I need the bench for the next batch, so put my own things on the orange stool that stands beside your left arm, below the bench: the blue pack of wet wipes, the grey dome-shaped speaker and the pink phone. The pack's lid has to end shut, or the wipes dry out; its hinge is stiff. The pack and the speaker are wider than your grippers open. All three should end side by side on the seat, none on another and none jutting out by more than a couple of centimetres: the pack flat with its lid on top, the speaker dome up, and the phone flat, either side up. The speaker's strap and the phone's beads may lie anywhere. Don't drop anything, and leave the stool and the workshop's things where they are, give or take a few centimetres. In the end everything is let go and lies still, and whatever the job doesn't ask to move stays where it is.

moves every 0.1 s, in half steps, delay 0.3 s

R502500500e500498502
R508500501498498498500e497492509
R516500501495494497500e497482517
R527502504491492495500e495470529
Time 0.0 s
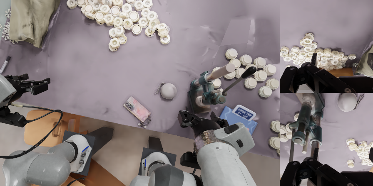C584 R543644246509588546402500520088e496598104 L394642278511588546402500522087e374598129

R533502505489488496500e494462539
R541504506487486496500e493458548
R547504505485484496500e495454556
R554508506485482496500e498452563
R558510507483480497500e503452568
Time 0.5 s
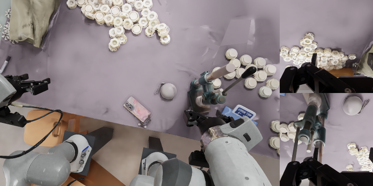C584 R549644247510590542401504513088e496593110 L394642278511588546402500522087e374598129

R567514503483478497500e506452576
R571516503482476499500e513454581
R575520500484474501500e518456586
R579524499484472503500e526460589
R581528497484472503500e533466590
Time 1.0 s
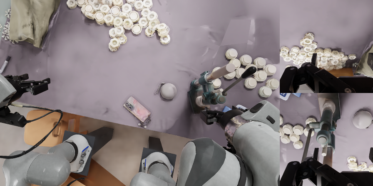C584 R564647248507595529401509494088e496581127 L394642278511588546402500522087e374598129

R584534493485472505500e543472590
R584538491485470506500e549478589
R585544484487470508500e556484586
R584546482489470510500e562492581
R581550477492472511500e565498575
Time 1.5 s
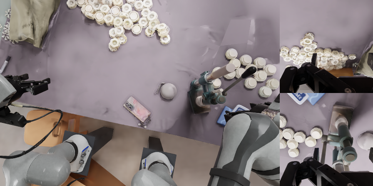C584 R585655246500599516406505467088e504573149 L394642278511588546402500522087e374598129

R577552475494472513500e568504568
R573554472496472513500e569510562
R568554471496474513500e567514554
R562552468498478512500e564518546
R554550471500480512500e561520539
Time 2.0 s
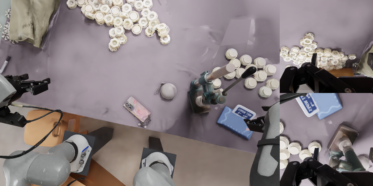C584 R606669239488599506418493443088e520572168 L394642278511588546402500522087e374598129

R546548470502480510500e553520530
R540542471502482510500e549520525
R533536479501486508500e544520519
R526528484501488508500e535516515
R516522487501492506500e526512510
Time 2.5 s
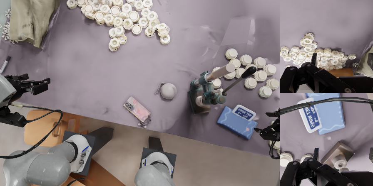C584 R621683230477597501432485428088e536576178 L394642278511588546402500522087e374598129

R509512492e515508506
R502504500e504502501
hold
hold
hold
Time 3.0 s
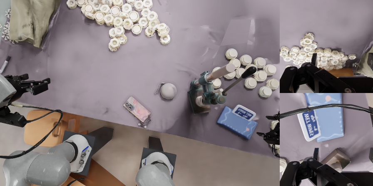C584 R626689226473596500438482423088e543580182 L394642278511588546402500522087e374598129

hold
R508514511498496502479 L518510499
R516528522495494505479 L536518498496498501500
R529552540489490508481 L561530498494498501500
R536562549485488508492 L571534501492498501500
R539564554485486508500 L591544500492496501500
R540562550485488508500 L603550498490496502500
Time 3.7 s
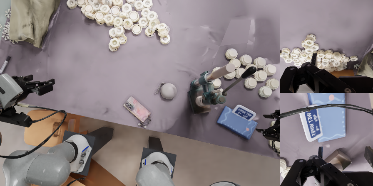C584 R628693230471596497441479422071e547583185 L399645278510589545402500521087e374597130

R535550541487490508500 L611554498490496502500
R528542536489490508500 L611556500490496500500
R520526525492494503500 L613554500488496500500
R515518518494496503500 L615554498488496502500
R507506507 L613552500488496502500
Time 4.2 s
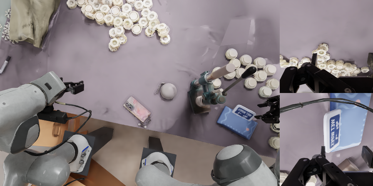C584 R636709242465592482452466419067e563601199 L423658277508593537402501518087e377587141

R505502503 L613554498490496502500
L613556498490496500500
L613554498490496502500
L611554500488496502500
L612554502488494502500
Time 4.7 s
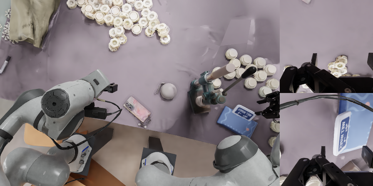C584 R639713245463591479455463419067e567609203 L453673275505596527401501515087e387575163

L614556502488496502500
L614556502490496502500
L612554502490496502500
L611554500490496504500
L611554500488496504500
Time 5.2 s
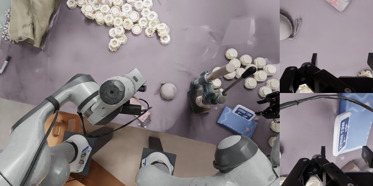C584 R639713245463591479455463419067e567609203 L482688274504599516401502511087e401573191

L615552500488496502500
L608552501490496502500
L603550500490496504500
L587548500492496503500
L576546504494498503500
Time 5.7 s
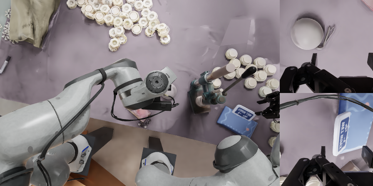C584 R639712245463591479455463419067e567609203 L511703273502600506400502507087e414583221

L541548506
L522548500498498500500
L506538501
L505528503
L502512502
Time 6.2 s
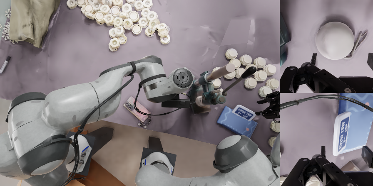C584 R639712245463591478455462419067e567609203 L529717273500600500400500505087e428598234

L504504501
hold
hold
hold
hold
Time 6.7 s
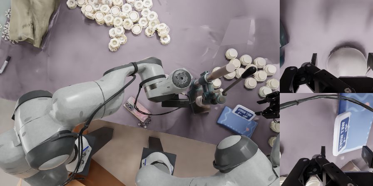C584 R639712245463591478455462419067e567609203 L529722273501600499400501504087e430600236

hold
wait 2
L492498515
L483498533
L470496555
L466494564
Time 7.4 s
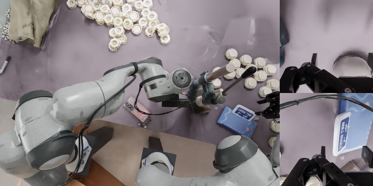C584 R639712245463591478455462419067e567609203 L529722273501600500400501504087e430601236

L471494561
L476496550
L485498533
L488498524
L494498511
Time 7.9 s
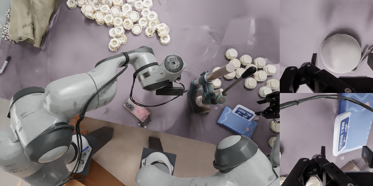C584 R639712245463591478455462419067e567609203 L522721288501600500400501504087e427601239

hold
hold
L501500496
hold
hold
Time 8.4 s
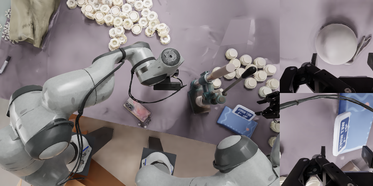C584 R639712245463591478455462419067e567609203 L520720293500600500400500504087e426602240

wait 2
L502518500
L504536499
L506548501
L507546503
L503532504
L501526504
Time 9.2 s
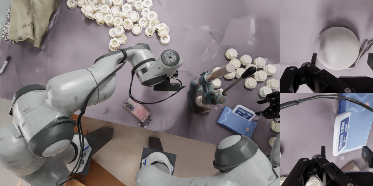C584 R639712245463591478455462419067e567609203 L520725292501600499400501504087e427604241

L501512506
L503504504
hold
hold
hold
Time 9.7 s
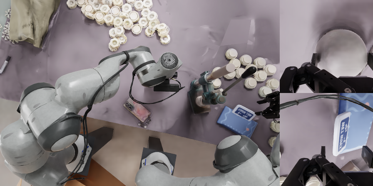C584 R639712245463591478455462419067e567609203 L521732292501600499400501504087e429608243

hold
hold
hold
hold
hold
L500500500500500500460
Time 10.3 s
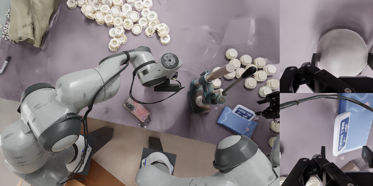C584 R639712245463591478455462419067e567609203 L521732292501600500400501504087e429608243

L500500500500500500460
L500500500500500500460
L500500500500500500460
L500500500500500500460
hold
hold
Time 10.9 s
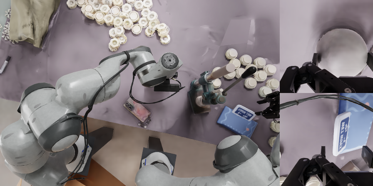C584 R639712245463591478455462419067e567609203 L521732292501600500400501504085e429607243

hold
L500480500
L500460500
L494424499
L489408498
L438424506498494500490
L394448511498486500490
L359482515500484498490
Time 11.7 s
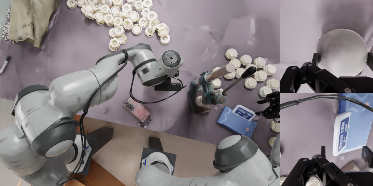C584 R639712245463591478455462419067e567609203 L520722293500600500400500504085e426602240

L360494512499484496490
L363502508500482498490
L362500514500482498490
L361496516500484498490
L362500514500484498490
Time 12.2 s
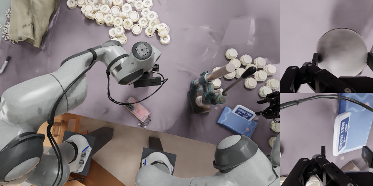C584 R639712245463591478455462419067e567609203 L491713297500600500400500490085e412587231

L363500516500484498490
L364500514500484498490
L362498512502482498490
L362500510502482500490
L361500506500482500490
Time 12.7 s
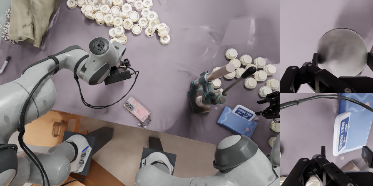C584 R639712245463591478455462419067e567609203 L454713302500600499404500474085e400579222

L363500504500480498490
L362498500502480498490
L362500496502480500490
L363500492500480500490
L363500492500480500490
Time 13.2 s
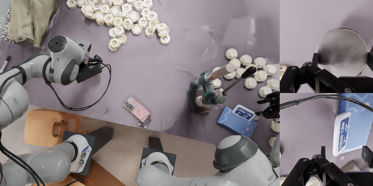C584 R639712245463591478455462419067e567609203 L417713304500600500410500456085e393575215

L364500485500478498490
L363498481502478500490
L364500475502478500490
L364500471500478500490
L366500461500476500490
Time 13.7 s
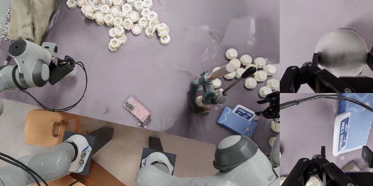C584 R639712245463591478455462419067e567609203 L379714302500600500421500438085e386574211

L369500454500474500490
L377502441500474500490
L382500432500476500490
L389500416502476500490
L394500410502474500490
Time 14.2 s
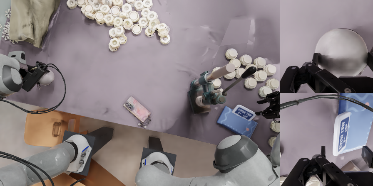C584 R639712245463591478455462419067e567609203 L344714291500600500438500421085e380574208

L407500397502474500490
L414500394500474500490
L425498384500476500490
L430500380500476500490
L434502377500476502490
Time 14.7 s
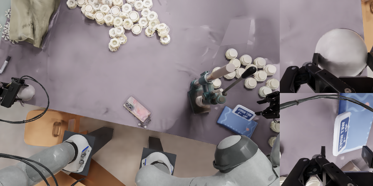C584 R639712245463591478455462419067e567609203 L315714268501600500460500408085e375573202

L434502377500478502490
L444522379500478500490
L452542380502478500490
L480584414502484502490
L503608445500490502490
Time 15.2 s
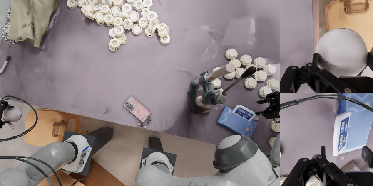C584 R639712245463591478455462419067e567609203 L297715236500600500483500401085e372573195

L523610482
L521596495
L518572501
L515562495
L510542498
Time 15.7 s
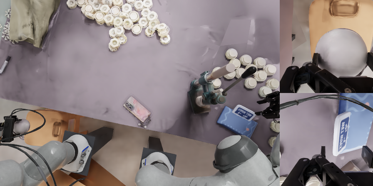C584 R639712245463591478455462419067e567609203 L296738218500600499494499400085e359579206

L508532501
L502514502
L500504500
hold
hold
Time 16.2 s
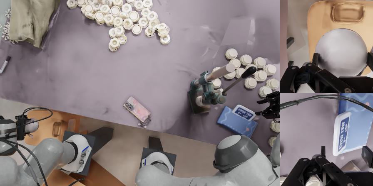C584 R639712245463591478455462419067e567609203 L300750218500600500494500400085e348586213

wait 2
L500516502
L499532504
L495558509
L494572513
L495588517
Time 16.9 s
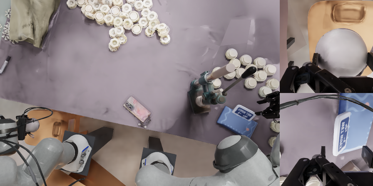C584 R639712245463591478455462419067e567609203 L300752218500600500494500400085e345588213

L493596517
L493592517
L492582515
L494564511
L495556509
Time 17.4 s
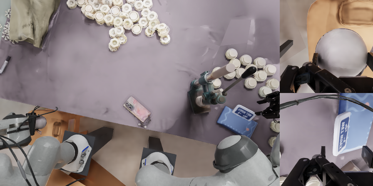C584 R639712245463591478455462419067e567609203 L299772221500600500494500400085e328604214

L499544504
L499536504
L498528502
L498526502
L500516502
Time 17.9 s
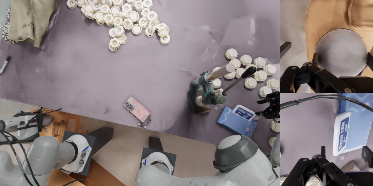C584 R639712245463591478455462419067e567609203 L299787223500600500494500400085e318620215

L500506502
hold
hold
hold
hold
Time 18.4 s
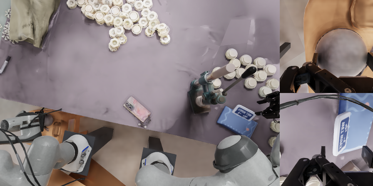C584 R639712245463591478455462419067e567609203 L298791223500600500494500400085e316624215

hold
hold
L500500500500500500514
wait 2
L500498500
L500480500
L500462500
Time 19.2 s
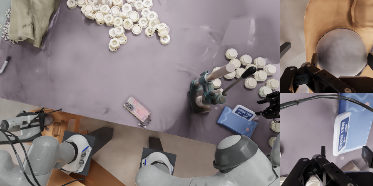C584 R639712245463591478455462419067e567609203 L298791223500600500494500400087e317623214

L500432498
L497414494
L490390487
L483376484
L481374483
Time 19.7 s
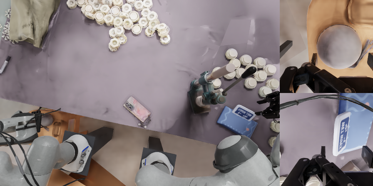C584 R639712245463591478455462419067e567609203 L297781223499600501494501400087e322614214

L483378484
L486396486
L488406486
L488426488
L492438489
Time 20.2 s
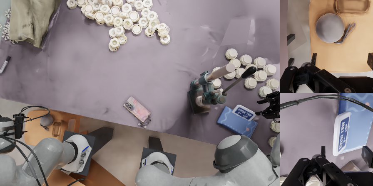C584 R639712245463591478455462419067e567609203 L292750220499600501494501400087e345588213

L495456493
L495468495
L498484498
L500496500
hold
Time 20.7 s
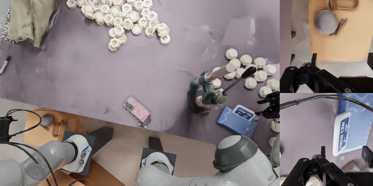C584 R639712245463591478455462419067e567609203 L290733217500600500494500400087e359578206

hold
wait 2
R494516499487500506500 L494480501
R489534498474500514500 L492460503
R487554496468500517500 L498430514
R489554492470500515500 L503418522
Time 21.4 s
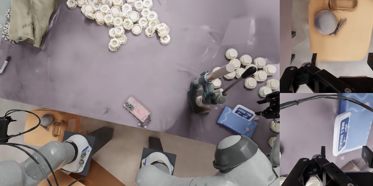C584 R638713245463590477455461420067e568611204 L289732217500600500494500400087e361577203

R488534478481500509500 L525434565500506498500
R490522475492500503500 L542458601500510498500
R490516473498500500500 L555486627498510500500
R488516476 L554494621498508500500
R492512489 L555496613500508500500
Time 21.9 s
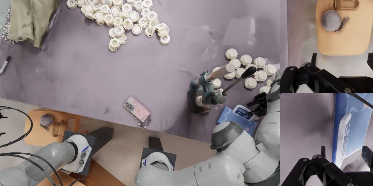C584 R634725242453578459461439431067e574630211 L291716227500600501491501400087e371573192

R497504496 L557498614500508500500
R502496500 L569500613500508500500
L576500607500510498500
L587498598500510498500
L592498591500508500500
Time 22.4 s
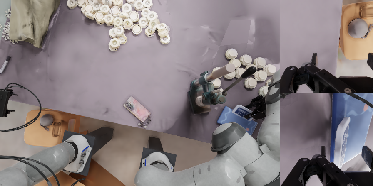C584 R632727238452577458461439431067e573627210 L307714258500600501482501402087e374573198

L602500579498508500500
L607500572500510500500
L611498563500510500500
L615498559500508500500
L621498547500508500500
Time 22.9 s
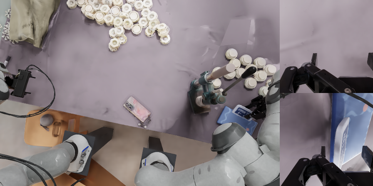C584 R633727238453577458461439431067e573627210 L332714283500600501473501404087e378573205

L624498541500508500500
L626498530500508500500
L627498524500508500500
L628498514500508500500
L629498508500510500500
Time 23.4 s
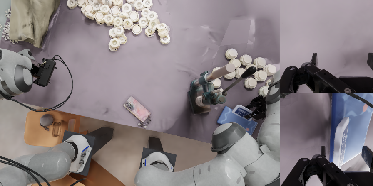C584 R633727238453577458461439431067e573627210 L364714296500600501464501407087e384573207

L631498497498510500500
L630496491498508500500
L629496481500508500500
L628498475500508500500
L624498462500508498500
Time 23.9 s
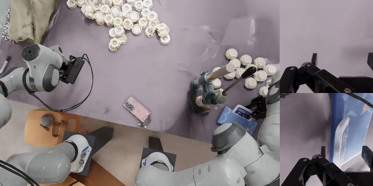C584 R633727238453577458461439431067e573627210 L399714298500600500456500410087e390573208

L623498456500508498500
L616496443500510500500
L613498435500510500500
L606496426500508500500
L601498421500508500500
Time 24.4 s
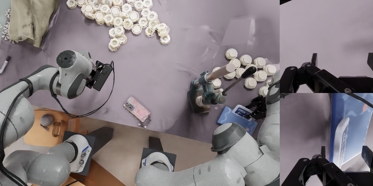C584 R633727238453577458461439431067e573627210 L432713289501600500448500414087e396573206

L595498410500510500500
L590498405500508500500
L586498405502508500500
L584502407502508500500
L572512420500506500500
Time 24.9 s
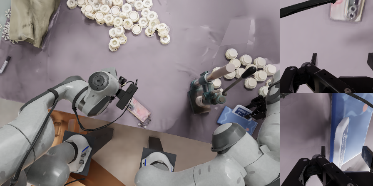C584 R633727238453577458461439431067e573627210 L460713268500600500441500420087e401573200

L562522433500506500500
L539540465
L521554482
L504548501
L503534504
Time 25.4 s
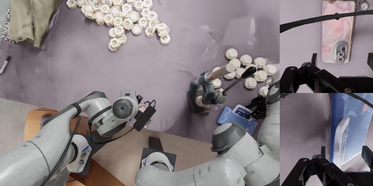C584 R633727238453577458461439431067e573627210 L479716247500600500435501424087e405573199

L501512504
hold
hold
hold
L504516499500502500500
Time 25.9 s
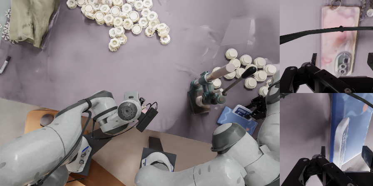C584 R633727238453577458461439431067e573627210 L481724245500600500435501424087e410576207

L505534495
L507550495500502500500
L508552497
L504540501
L502534502
L500526502
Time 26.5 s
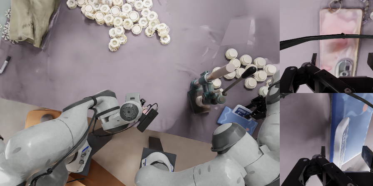C584 R633727238453577458461439431067e573627210 L481732244500600500434500425087e414579213

L502526502
L502514502
L502504502
hold
hold
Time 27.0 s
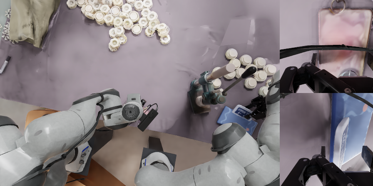C584 R633727238453577458461439431067e573627210 L482740244500600500434500425087e419583219

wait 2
R500500500498500500460 L500498500500502500460
R500500500498500500460 L500498500500502500460
R500500500498500502460 L498500500498500500460
R500500502500500500460 L498500500500500500460
R500500500500500500460 L500484500500500500460
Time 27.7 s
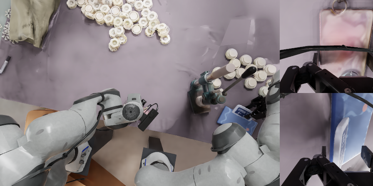C584 R632727238453577458461439431059e573627210 L482740244500600501434501425081e419583219

R500498500500500500468 L502468500500500500460
R498498500500500500478 L500446500
R500500500500500500484 L496438501
R500498498511500494484 L498442498
R497494494522500488484 L498450498
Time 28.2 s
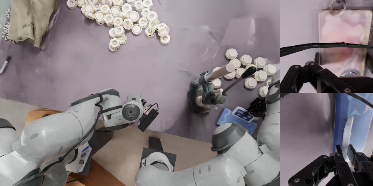C584 R632727238452577458462438431017e572626210 L482735244500600501434501425079e417581216

R492488487535500480490 L498466498
R487488484541500477490 L498474498
R485496484543500477490 L500488500
R485498484543500477490 L500496500
R485488482534500482490
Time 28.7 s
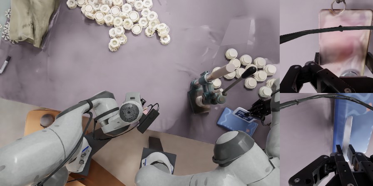C584 R633725237461588472456456422016e567611204 L482723244500600501434501425079e410576206

R485474482526500486490
R485450484513500494488
R486434486506500497490
R484432486500500500491
R488444486500500500491
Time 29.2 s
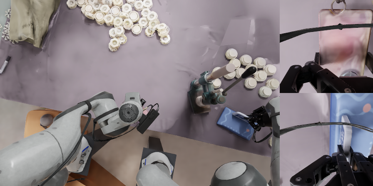C584 R630720233476597500451488413010e556590190 L482722244500600501434500425079e409575205

R490464485
R492472489
R495484495
R497494496
hold
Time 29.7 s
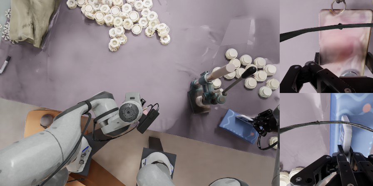C584 R627707230477597502451490413010e548583185 L482722244500600500434500425079e409575205

hold
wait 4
R483492495 L486498514
R466486489 L474498526
R438474482500502500491 L449496549500496500490
R424468478500504498491 L437494559500494500490
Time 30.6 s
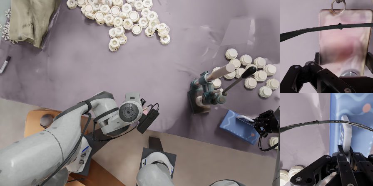C584 R626705229477597502451490413010e546582183 L482722245500600500434500425079e409575205

R404464471 L419490576502492500490
R391460467500504498491 L409490588502492500490
R382460470500506500491 L394490598500492500490
R380462475500506500491 L389492603500492500490
R378470485500506498491 L380492598500492500490
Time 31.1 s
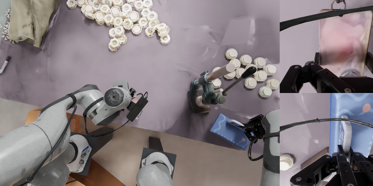C584 R608698223476597502450489414010e531575174 L467721260500600500438500422079e405574205

R375476492500506498491 L378492588500490500490
R371484504500508500491 L368494574498490500490
R370488513502510500491 L363494567498490500490
R374494524502510500491 L356496551500490500490
R373498528500510500491 L355498542500492502490
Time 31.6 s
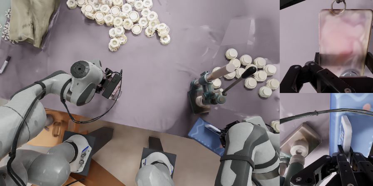C584 R577689219477597503445489417010e504572157 L435719285501600501445501416079e398574209

R379504544500512500491 L352500524500492500490
R383506553502516498491 L349498516500492500490
R389510566502518498491 L346500502500490500490
R394512572502520500491 L347500494500490500490
R402514583500522502491 L351500479500492500490
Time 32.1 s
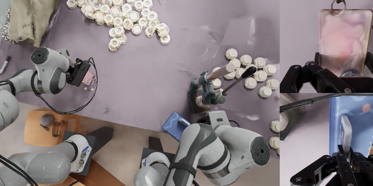C584 R544688227477597505437489423010e485578143 L396719297500600501453501412079e390574211

R407516588500522500491 L350502471500492500490
R412518595500524500491 L355502456500490500490
R417518598502526500491 L358502448500490500490
R423520601502526500491 L364500435500492500490
R424520605500526500491 L367500426500492500490
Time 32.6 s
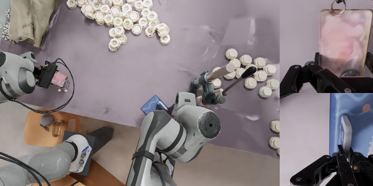C584 R518691247479597509423489437010e486578142 L356719292500600501462501407079e382574210

R424520605500526500491 L375502415500490500490
R430520604500526500491 L380502408500490500490
R429520602502526500491 L390502396500492500490
R427522601500524500491 L397500389500492500490
R439540587500522500491 L411500376500490500490
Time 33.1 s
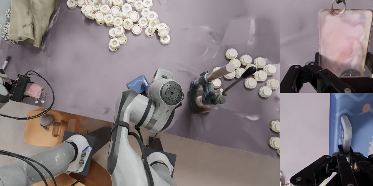C584 R497696273481597514411489457010e494573163 L320719273500600501471501404079e375574207

R449554575500518500491 L423500371500490500490
R476572542502510500491 L441500362500490500490
R491576520 L449500356500490500490
R501564504 L464500352500492500490
R494550503 L472500351500492502490
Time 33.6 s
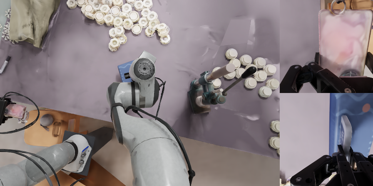C584 R481706294484597517404489474010e511575189 L295720241500600500480500402079e369574200

R496536503 L484508351500492502490
R501530504 L488518350502492500490
R499524504 L504564376500492500490
R496524503 L517604402500494500490
R496516499 L535640454
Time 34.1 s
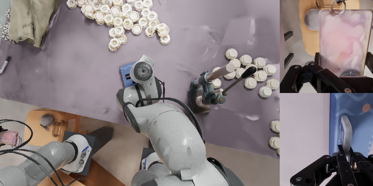C584 R481720295485597517404489475010e520581202 L287721201500600500489500401079e366574192

R496510499 L540646485
R496504499 L540638500e368586501
R496504499 L544636499e367594456
R496504499 L537618504e381594418
R496504499 L527598504e401596374
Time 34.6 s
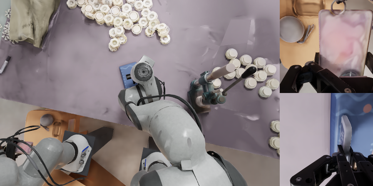C584 R481723296485597518404490475010e521583205 L293747184501600500493500400079e345586202

R496504499 L512554500
R498504498 L508538499
R498504498 L513538506
R498504498 L517544505
R498504498 L509536492
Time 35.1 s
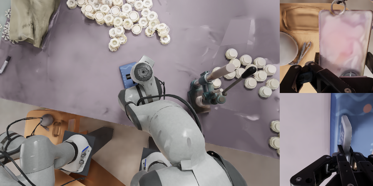C584 R481723296485597518404490475010e521583205 L301771184501600501493501400079e321606183

R498504498 L498510498
R498502498 L499498504
R498502498
R498502498 L504498497
R498502498 L504498497
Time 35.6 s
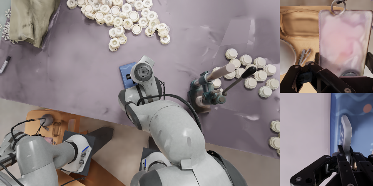C584 R481723296485597518404490475010e521583205 L303779184500600501493501400079e317616171

hold
hold
hold
hold
hold
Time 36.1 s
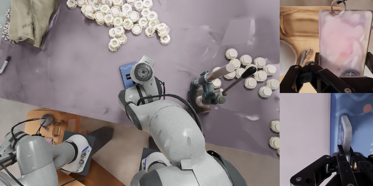C584 R481723296485597518404490475010e521583205 L304779185500600501493501400079e317617171

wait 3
L500516500
L500530500
L500552498
L495560497
L495558497e481558495
L496554499e483550505
L500542502
L498538502
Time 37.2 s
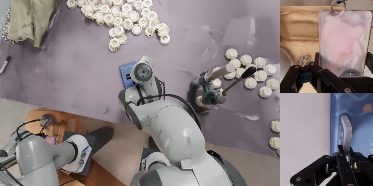C584 R481723296485597518404489475010e521583205 L304788184501600501493501400079e314626168

L498528498
L498524498
L500512498e495508509
L498506498e498502511
hold
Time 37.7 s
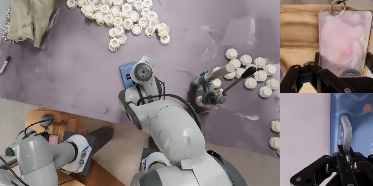C584 R481723296485597518404489475010e521583205 L304797185500600501493501400079e311635168

hold
hold
hold
hold
hold
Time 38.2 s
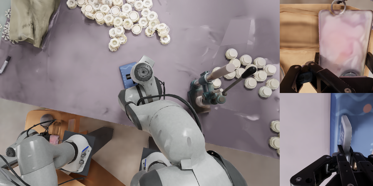C584 R481723296485597518404489475010e521583205 L304798184500600500493500400079e310636170

hold
hold
hold
hold
hold
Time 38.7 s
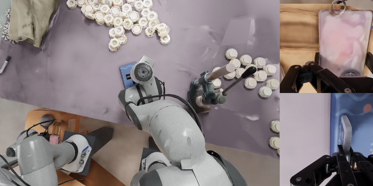C584 R481723296485597518404489475010e521583205 L303798184500600501493501400079e310636169

R498502498500500500540 L500500502500498500514
R498502498500500500540 L500500500500498500508
R498500498500500500540 L500500500500500500508
R500498500500500500539 L502498500
R506478499500500500529 L502482500
R509464492500500500519 L502466500
R512440486500500498510 L500436500e517424528
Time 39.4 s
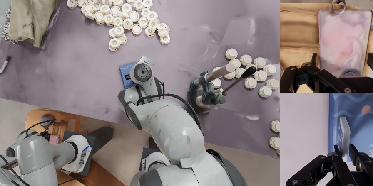C584 R480724295484597518404489475028e520583205 L303798184500600501493501400087e311635170

R513428482 L502418502e524402539
R527420465498502498500 L500396512500504500500
R543422451498504498500 L498386523500508500500
R564436431499508496500 L490384538500514498500
R569448422501510496500 L488386549500518498500e595374639
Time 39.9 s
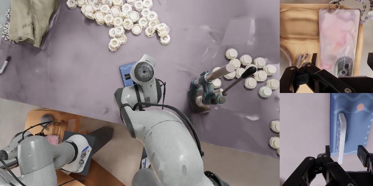C584 R483711293485597518404490476053e515577193 L303785184500600501493501400087e315620175

R578456417501512496500 L483388557500518498500
R580458420502512498500 L486390553498518498500
R580458420502510498500 L487392543499518496500e632418554
R576458419499510496500 L486384549500520498500e633422509
R572460422499512496500 L493396546500516498500
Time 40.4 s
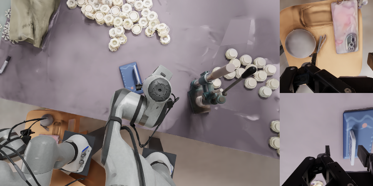C584 R501696276491598520401494485053e489574163 L299757195499600501478501402087e336591199

R569460426501510496500 L495420533498512498500
R563466435501508496500 L494442523498510498500
R554470443499508496500 L493448521500508498500
R543476455500506498500 L498462514500506498500
R538480461500504498500 L498472512
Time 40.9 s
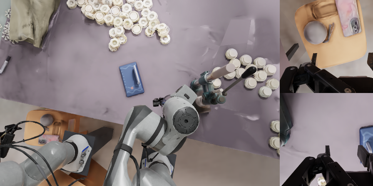C584 R521686257497598521400498495053e476582142 L294732206499600500464500407087e362576200

R526488472 L501488508
R519490479500502498500 L503496504
R508494489e482512501
R503498493e485508505
hold
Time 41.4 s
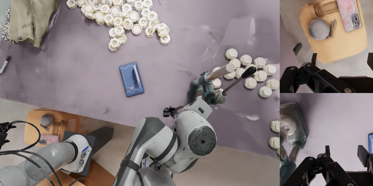C584 R531681247500598522400500500053e470588134 L293725209500600500460500408087e368573192

hold
hold
hold
hold
L507496517500504500474
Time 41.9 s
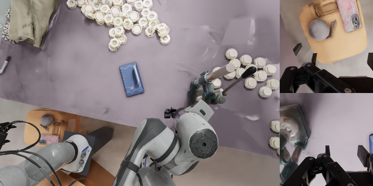C584 R532680246501598521400500501053e468590134 L293725209500600500460500408087e368573192

L512494535500506500474
L522488563500508500478
L526486577500508500488
L536480600500510500500
L540478609500512500500
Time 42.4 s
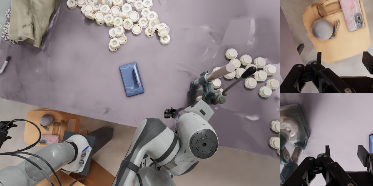C584 R532680246500598522400500500053e467590134 L295724215500600500457500410068e370573192

L541476619500514500500
L539476617500514500500
L545476614500512498500
L551478613500512498500
L560480610500514500500
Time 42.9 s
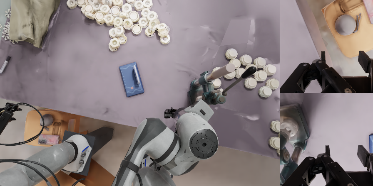C584 R532680246500598522400500500053e467590134 L305718242500600501447500415061e374572193

L568484607500514500500
L579486599500514498500
L582486596500514498500
L589488589498514500500
L596490582498512500500
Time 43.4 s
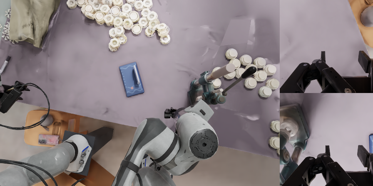C584 R532680246500598522400500500053e467590134 L321713271500600501436501423061e377572199

L603492573500512500500
L606492568500512498500
L611494561500512498500
L613496559500512500500
L617496550500512500500
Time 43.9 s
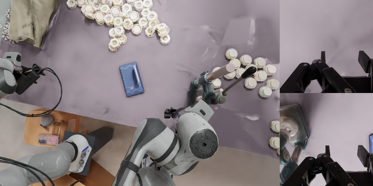C584 R532680246500598522400500500053e467590134 L347709292500600501426500432061e381573204

L620496542498512500500
L621496533498512500500
L624496529498512500500
L625498520498512502500
L624496517498512502500
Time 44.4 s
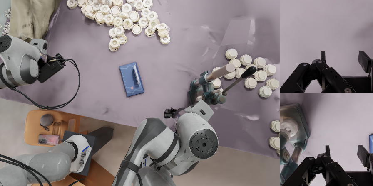C584 R532680246500598522400500500053e467590134 L378707305500600500419500442061e386573208

L627496506498512502500
L626496500498512502500
L626496492497512505500
L626496488497512505500
L625498482497512505500
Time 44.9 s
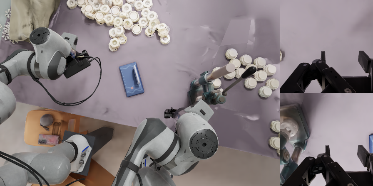C584 R532680246500598522400500500053e467590134 L411706308498600500412498452061e393574212

L624496476499510504500
L623498472499510504500
L625496472497512505500
L620498475496510503500
L618498477496510503500
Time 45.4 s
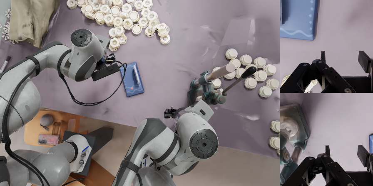C584 R532680246500598522400500500053e467590134 L444704303494600499408494462061e400576215

L602500478497510505500
L592500479497508505500e542520520
L573502486e537518514
L563504486498504500500
L536512494
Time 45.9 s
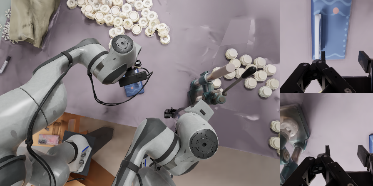C584 R532680246500598522400500500053e467590134 L473703296490599497405490472061e408580220

L520518499
L506514499
L506506499
L504500499
L504500499
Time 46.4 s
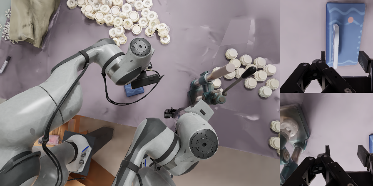C584 R532680246500598522400500500053e467590134 L484705294489599497404488474061e414583223

L504502499
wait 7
L497518505500502500483
L493536509500500502483
L490554512500500502487
L489558510
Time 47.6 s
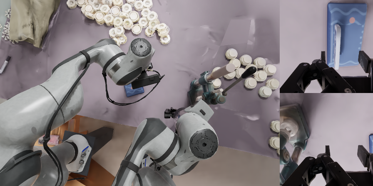C584 R532680246500598522400500500053e467590134 L485706294489599497404489475059e414584224

L493552505
L492550501
L494538501
L494530501
L496512501
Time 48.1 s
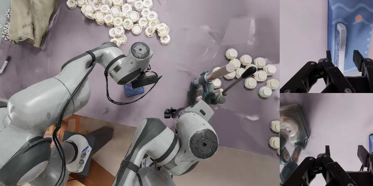C584 R532680246500598522400500500053e467590134 L483719295488599496404488475043e417588229

hold
hold
hold
hold
hold
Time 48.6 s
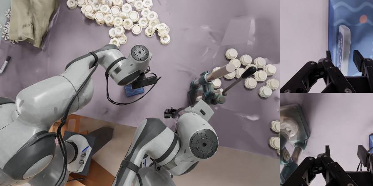C584 R532680246500598522400500500053e467590134 L482724295489599496404488475043e418590232

hold
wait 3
L500500500500500500460
L500500500500500500460
L500500500500500500460
L500500500500500500471
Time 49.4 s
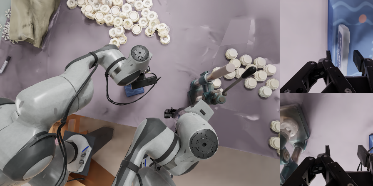C584 R532680246500598522400500500053e467590134 L482724295488599497404488475042e418590231

L500500500500500500480
L500500500500500500490
L500484500500500500490
L500468500500500500490
L498444500
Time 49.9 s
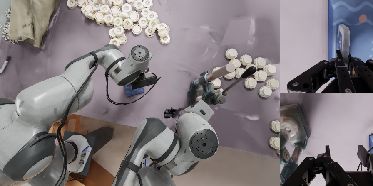C584 R532680246500598522400500500053e467590134 L482724295488599497404488475010e418589231

L498432498
L482436501
L466444505
L457466509
L459480509
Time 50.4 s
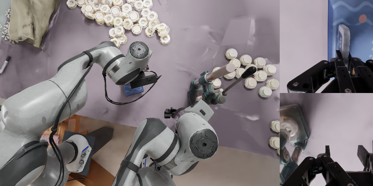C584 R532680246500598522400500500053e467590134 L481713296488599497404488475010e415586227

L470490505
L478490503
L490492502
hold
hold
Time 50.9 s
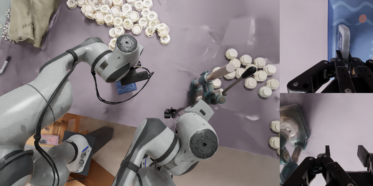C584 R532680246500598522400500500053e467590134 L471706298488599497404487475010e410581222

hold
hold
hold
hold
hold
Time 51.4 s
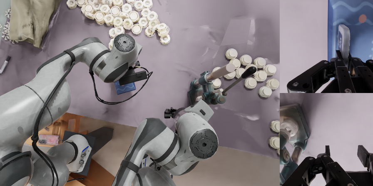C584 R532680246500598522400500500053e467590134 L471705298488599497404488475010e409581221

hold
L480500501
L460500504
L428500505500502500490
L412500508502504498490
L388502508502504498490
L374502510502506498490
L368500511
L372500510500504500490
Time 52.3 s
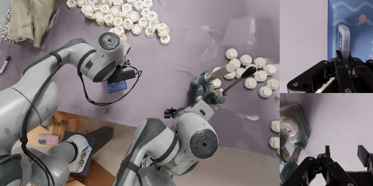C584 R532680246500598522400500500053e467590134 L455705300488599497404488476010e404578218

L372502508500506500490
L370502509502506500490
L367502505502506500490
L370500499
L371500494500506500490
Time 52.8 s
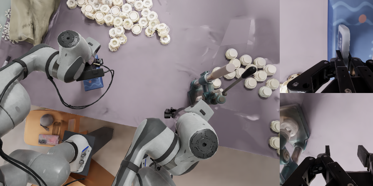C584 R532680246500598522400500500053e467590134 L421706303489599497403488481010e395574211

L369502493502506502490
L368502487502506502490
L370504482502506500490
L373502476500506500490
L372502472
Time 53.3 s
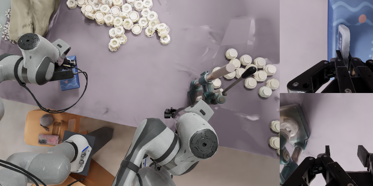C584 R532680246500598522400500500053e467590134 L386706302489599498402488485010e389573206

L375502467500506500490
L377502463502508500490
L377502455502506500490
L381504450502506502490
L386502443
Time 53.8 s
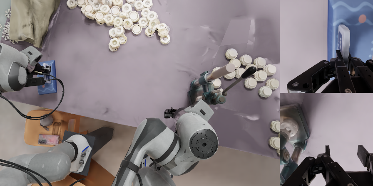C584 R532680246500598522400500500053e467590134 L352707295489599498401489490010e383572203

L389504437500506500490
L395504426500508500490
L398502419502506500490
L408502409502506500490
L413502402500506500490
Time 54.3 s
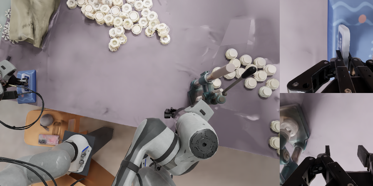C584 R532680246500598522400500500053e467590134 L321708280489599499401489495010e378572200

L423502397500506502490
L428502394500506502490
L439500386502506502490
L443500384502506500490
L445504381502506500490
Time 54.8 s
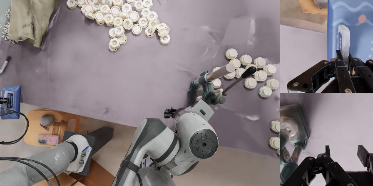C584 R532680246500598522400500500053e467590134 L297708255489599499401489499010e374572194

L445508385500506500490
L449534395500506502490
L450558401
L464580439500504502490
L480566475
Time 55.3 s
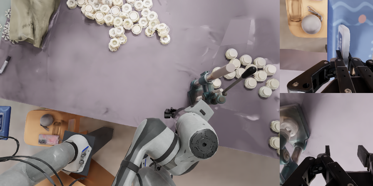C584 R532680246500598522400500500053e467590134 L282710223489599500401489504010e372573188

L486574488
L487552482
L491580483
L495602505
L496622499
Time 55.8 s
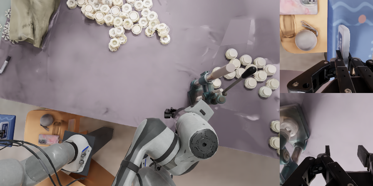C584 R532680246500598522400500500053e467590134 L276727210489599500401489506010e359579207

L491608497
L489570506
L496560499
L497546496
L496532501
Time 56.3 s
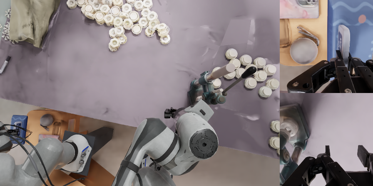C584 R532680246500598522400500500053e467590134 L276753210489599501401489507010e338594214

L496512499
L499504496
L497498496
hold
hold
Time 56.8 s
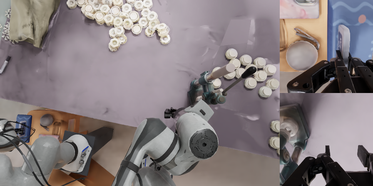C584 R532680246500598522400500500053e467590134 L275762210489599501401489506010e329601211

hold
hold
hold
hold
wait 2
L500518500
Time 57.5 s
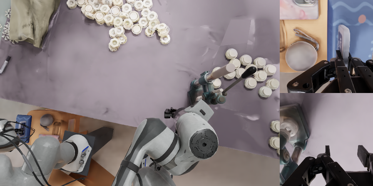C584 R532680246500598522400500500053e467590134 L275762209488599501401488506010e328602210

L500536500
L498562500
L496570501
L494564503
L494554503
L494540503
L496536503
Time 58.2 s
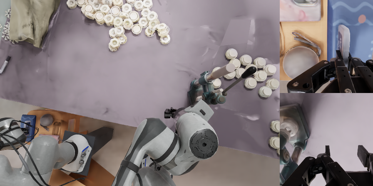C584 R532680246500598522400500500053e467590134 L276773209489599500401489507010e321610207

L492522503499500484490
L488512504499500466490
L478498512497500454490
L481500509496500450490
L487514482494500448490
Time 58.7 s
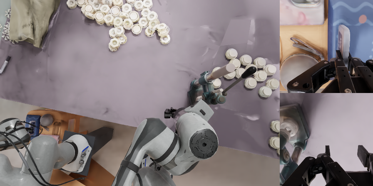C584 R532680246500598522400500500053e467590134 L276783208496600500400496507010e316620208

L483512480495498446490
L483508497494500452490
L488512502495500456490
L492514499497500468490
L491510495498500476490
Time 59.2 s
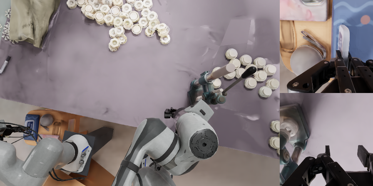C584 R532680246500598522400500500053e467590134 L271781210539592498408539506010e319627223

L495506497498500488490
L500504498
L504506497
L504506497
L504506497
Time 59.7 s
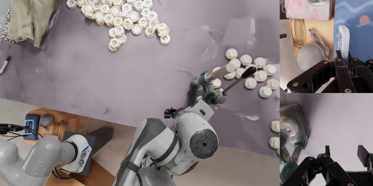C584 R532680246500598522400500500053e467590134 L269782210558582496419558506010e314641219

L504504497
L501504496
L502502498
hold
hold
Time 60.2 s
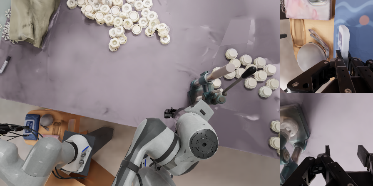C584 R532680246500598522400500500053e467590134 L270783210558582496419558506010e313641219

hold
L500498498500500500515
L500498498500500500515
L500498500500500500514
L498496502502500500505
L488484504
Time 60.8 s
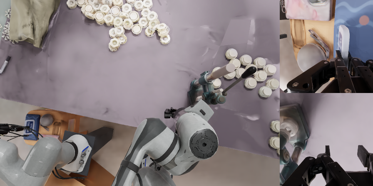C584 R532680246500598522400500500053e467590134 L270783210558581496419558505014e313641219

L480472503
L470456501
L466448501498500502500
L498460500501500518500
L518482499501500518500
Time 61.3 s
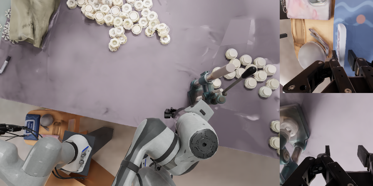C584 R532680246500598522400500500053e467590134 L267779210558581496419558506025e314639218

L550492496502500528500
L540500498502500536500
L548502494503500546500
L528520498501500534500
L496536501502500522500
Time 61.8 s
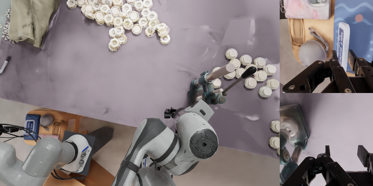C584 R532680246500598522400500500053e467590134 L268773210544590497410544506025e318627220

L470538503502500510500
L470534501503500506500
L474532502
L474534502
L480534501
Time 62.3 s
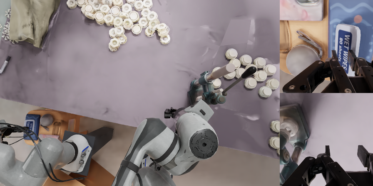C584 R532680246500598522400500500053e467590134 L270778210523597498403523506024e321620222

L486532502
L490530502
L492528501
L494518501
L498508500
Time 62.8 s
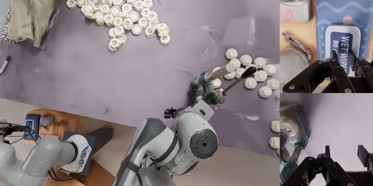C584 R532680246500598522400500500053e467590134 L265786210522598499403522507024e318627221

hold
hold
L500484500500500502540
L500464500500500502540
L506432499500496500540
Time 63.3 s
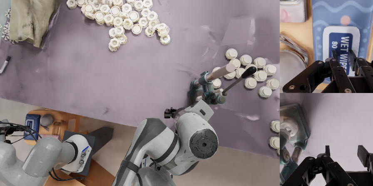C584 R532680246500598522400500500053e467590134 L264788210522598499403522507024e317629221

L512414496498492500540
L531408493497476505540
L549410490495462509530
L559420487494456511521
L557428489493454509511
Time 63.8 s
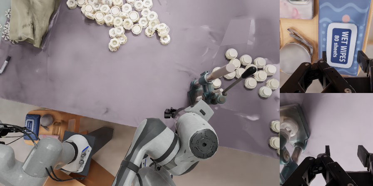C584 R532680246500598522400500500053e467590134 L265775210521598500402521500062e322618220

L555434489495454509500
L555434487496454511500
L555434487496454511500
L553438489495456509500
L545446493495462509500
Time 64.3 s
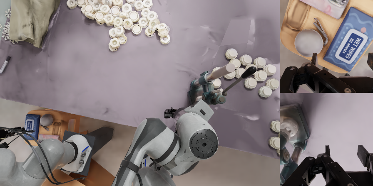C584 R532680246500598522400500500053e467590134 L278756207512599502409511459087e336598219

L541450491495468507500
L535460492497474505500
L527466494499478504500
L519476493499484504500
L517482495498490502500
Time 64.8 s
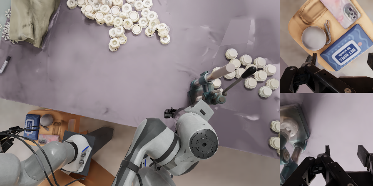C584 R532680246500598522400500500053e467590134 L289741205503600501429503429087e352584214

L510492498
L504498499
hold
hold
hold
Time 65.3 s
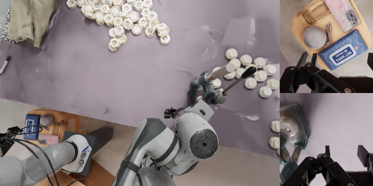C584 R532680246500598522400500500053e467590134 L292737204501600501437501422087e358580210

hold
hold
hold
hold
hold
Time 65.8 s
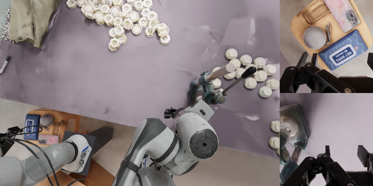C584 R532680246500598522400500500053e467590134 L292737204501600501437501422087e358580210

hold
hold
hold
hold
hold
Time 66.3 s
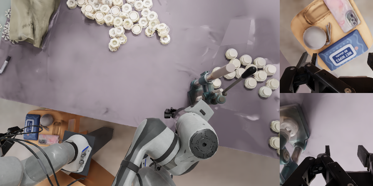C584 R532680246500598522400500500053e467590134 L293737204501600501437501422087e358580210

done
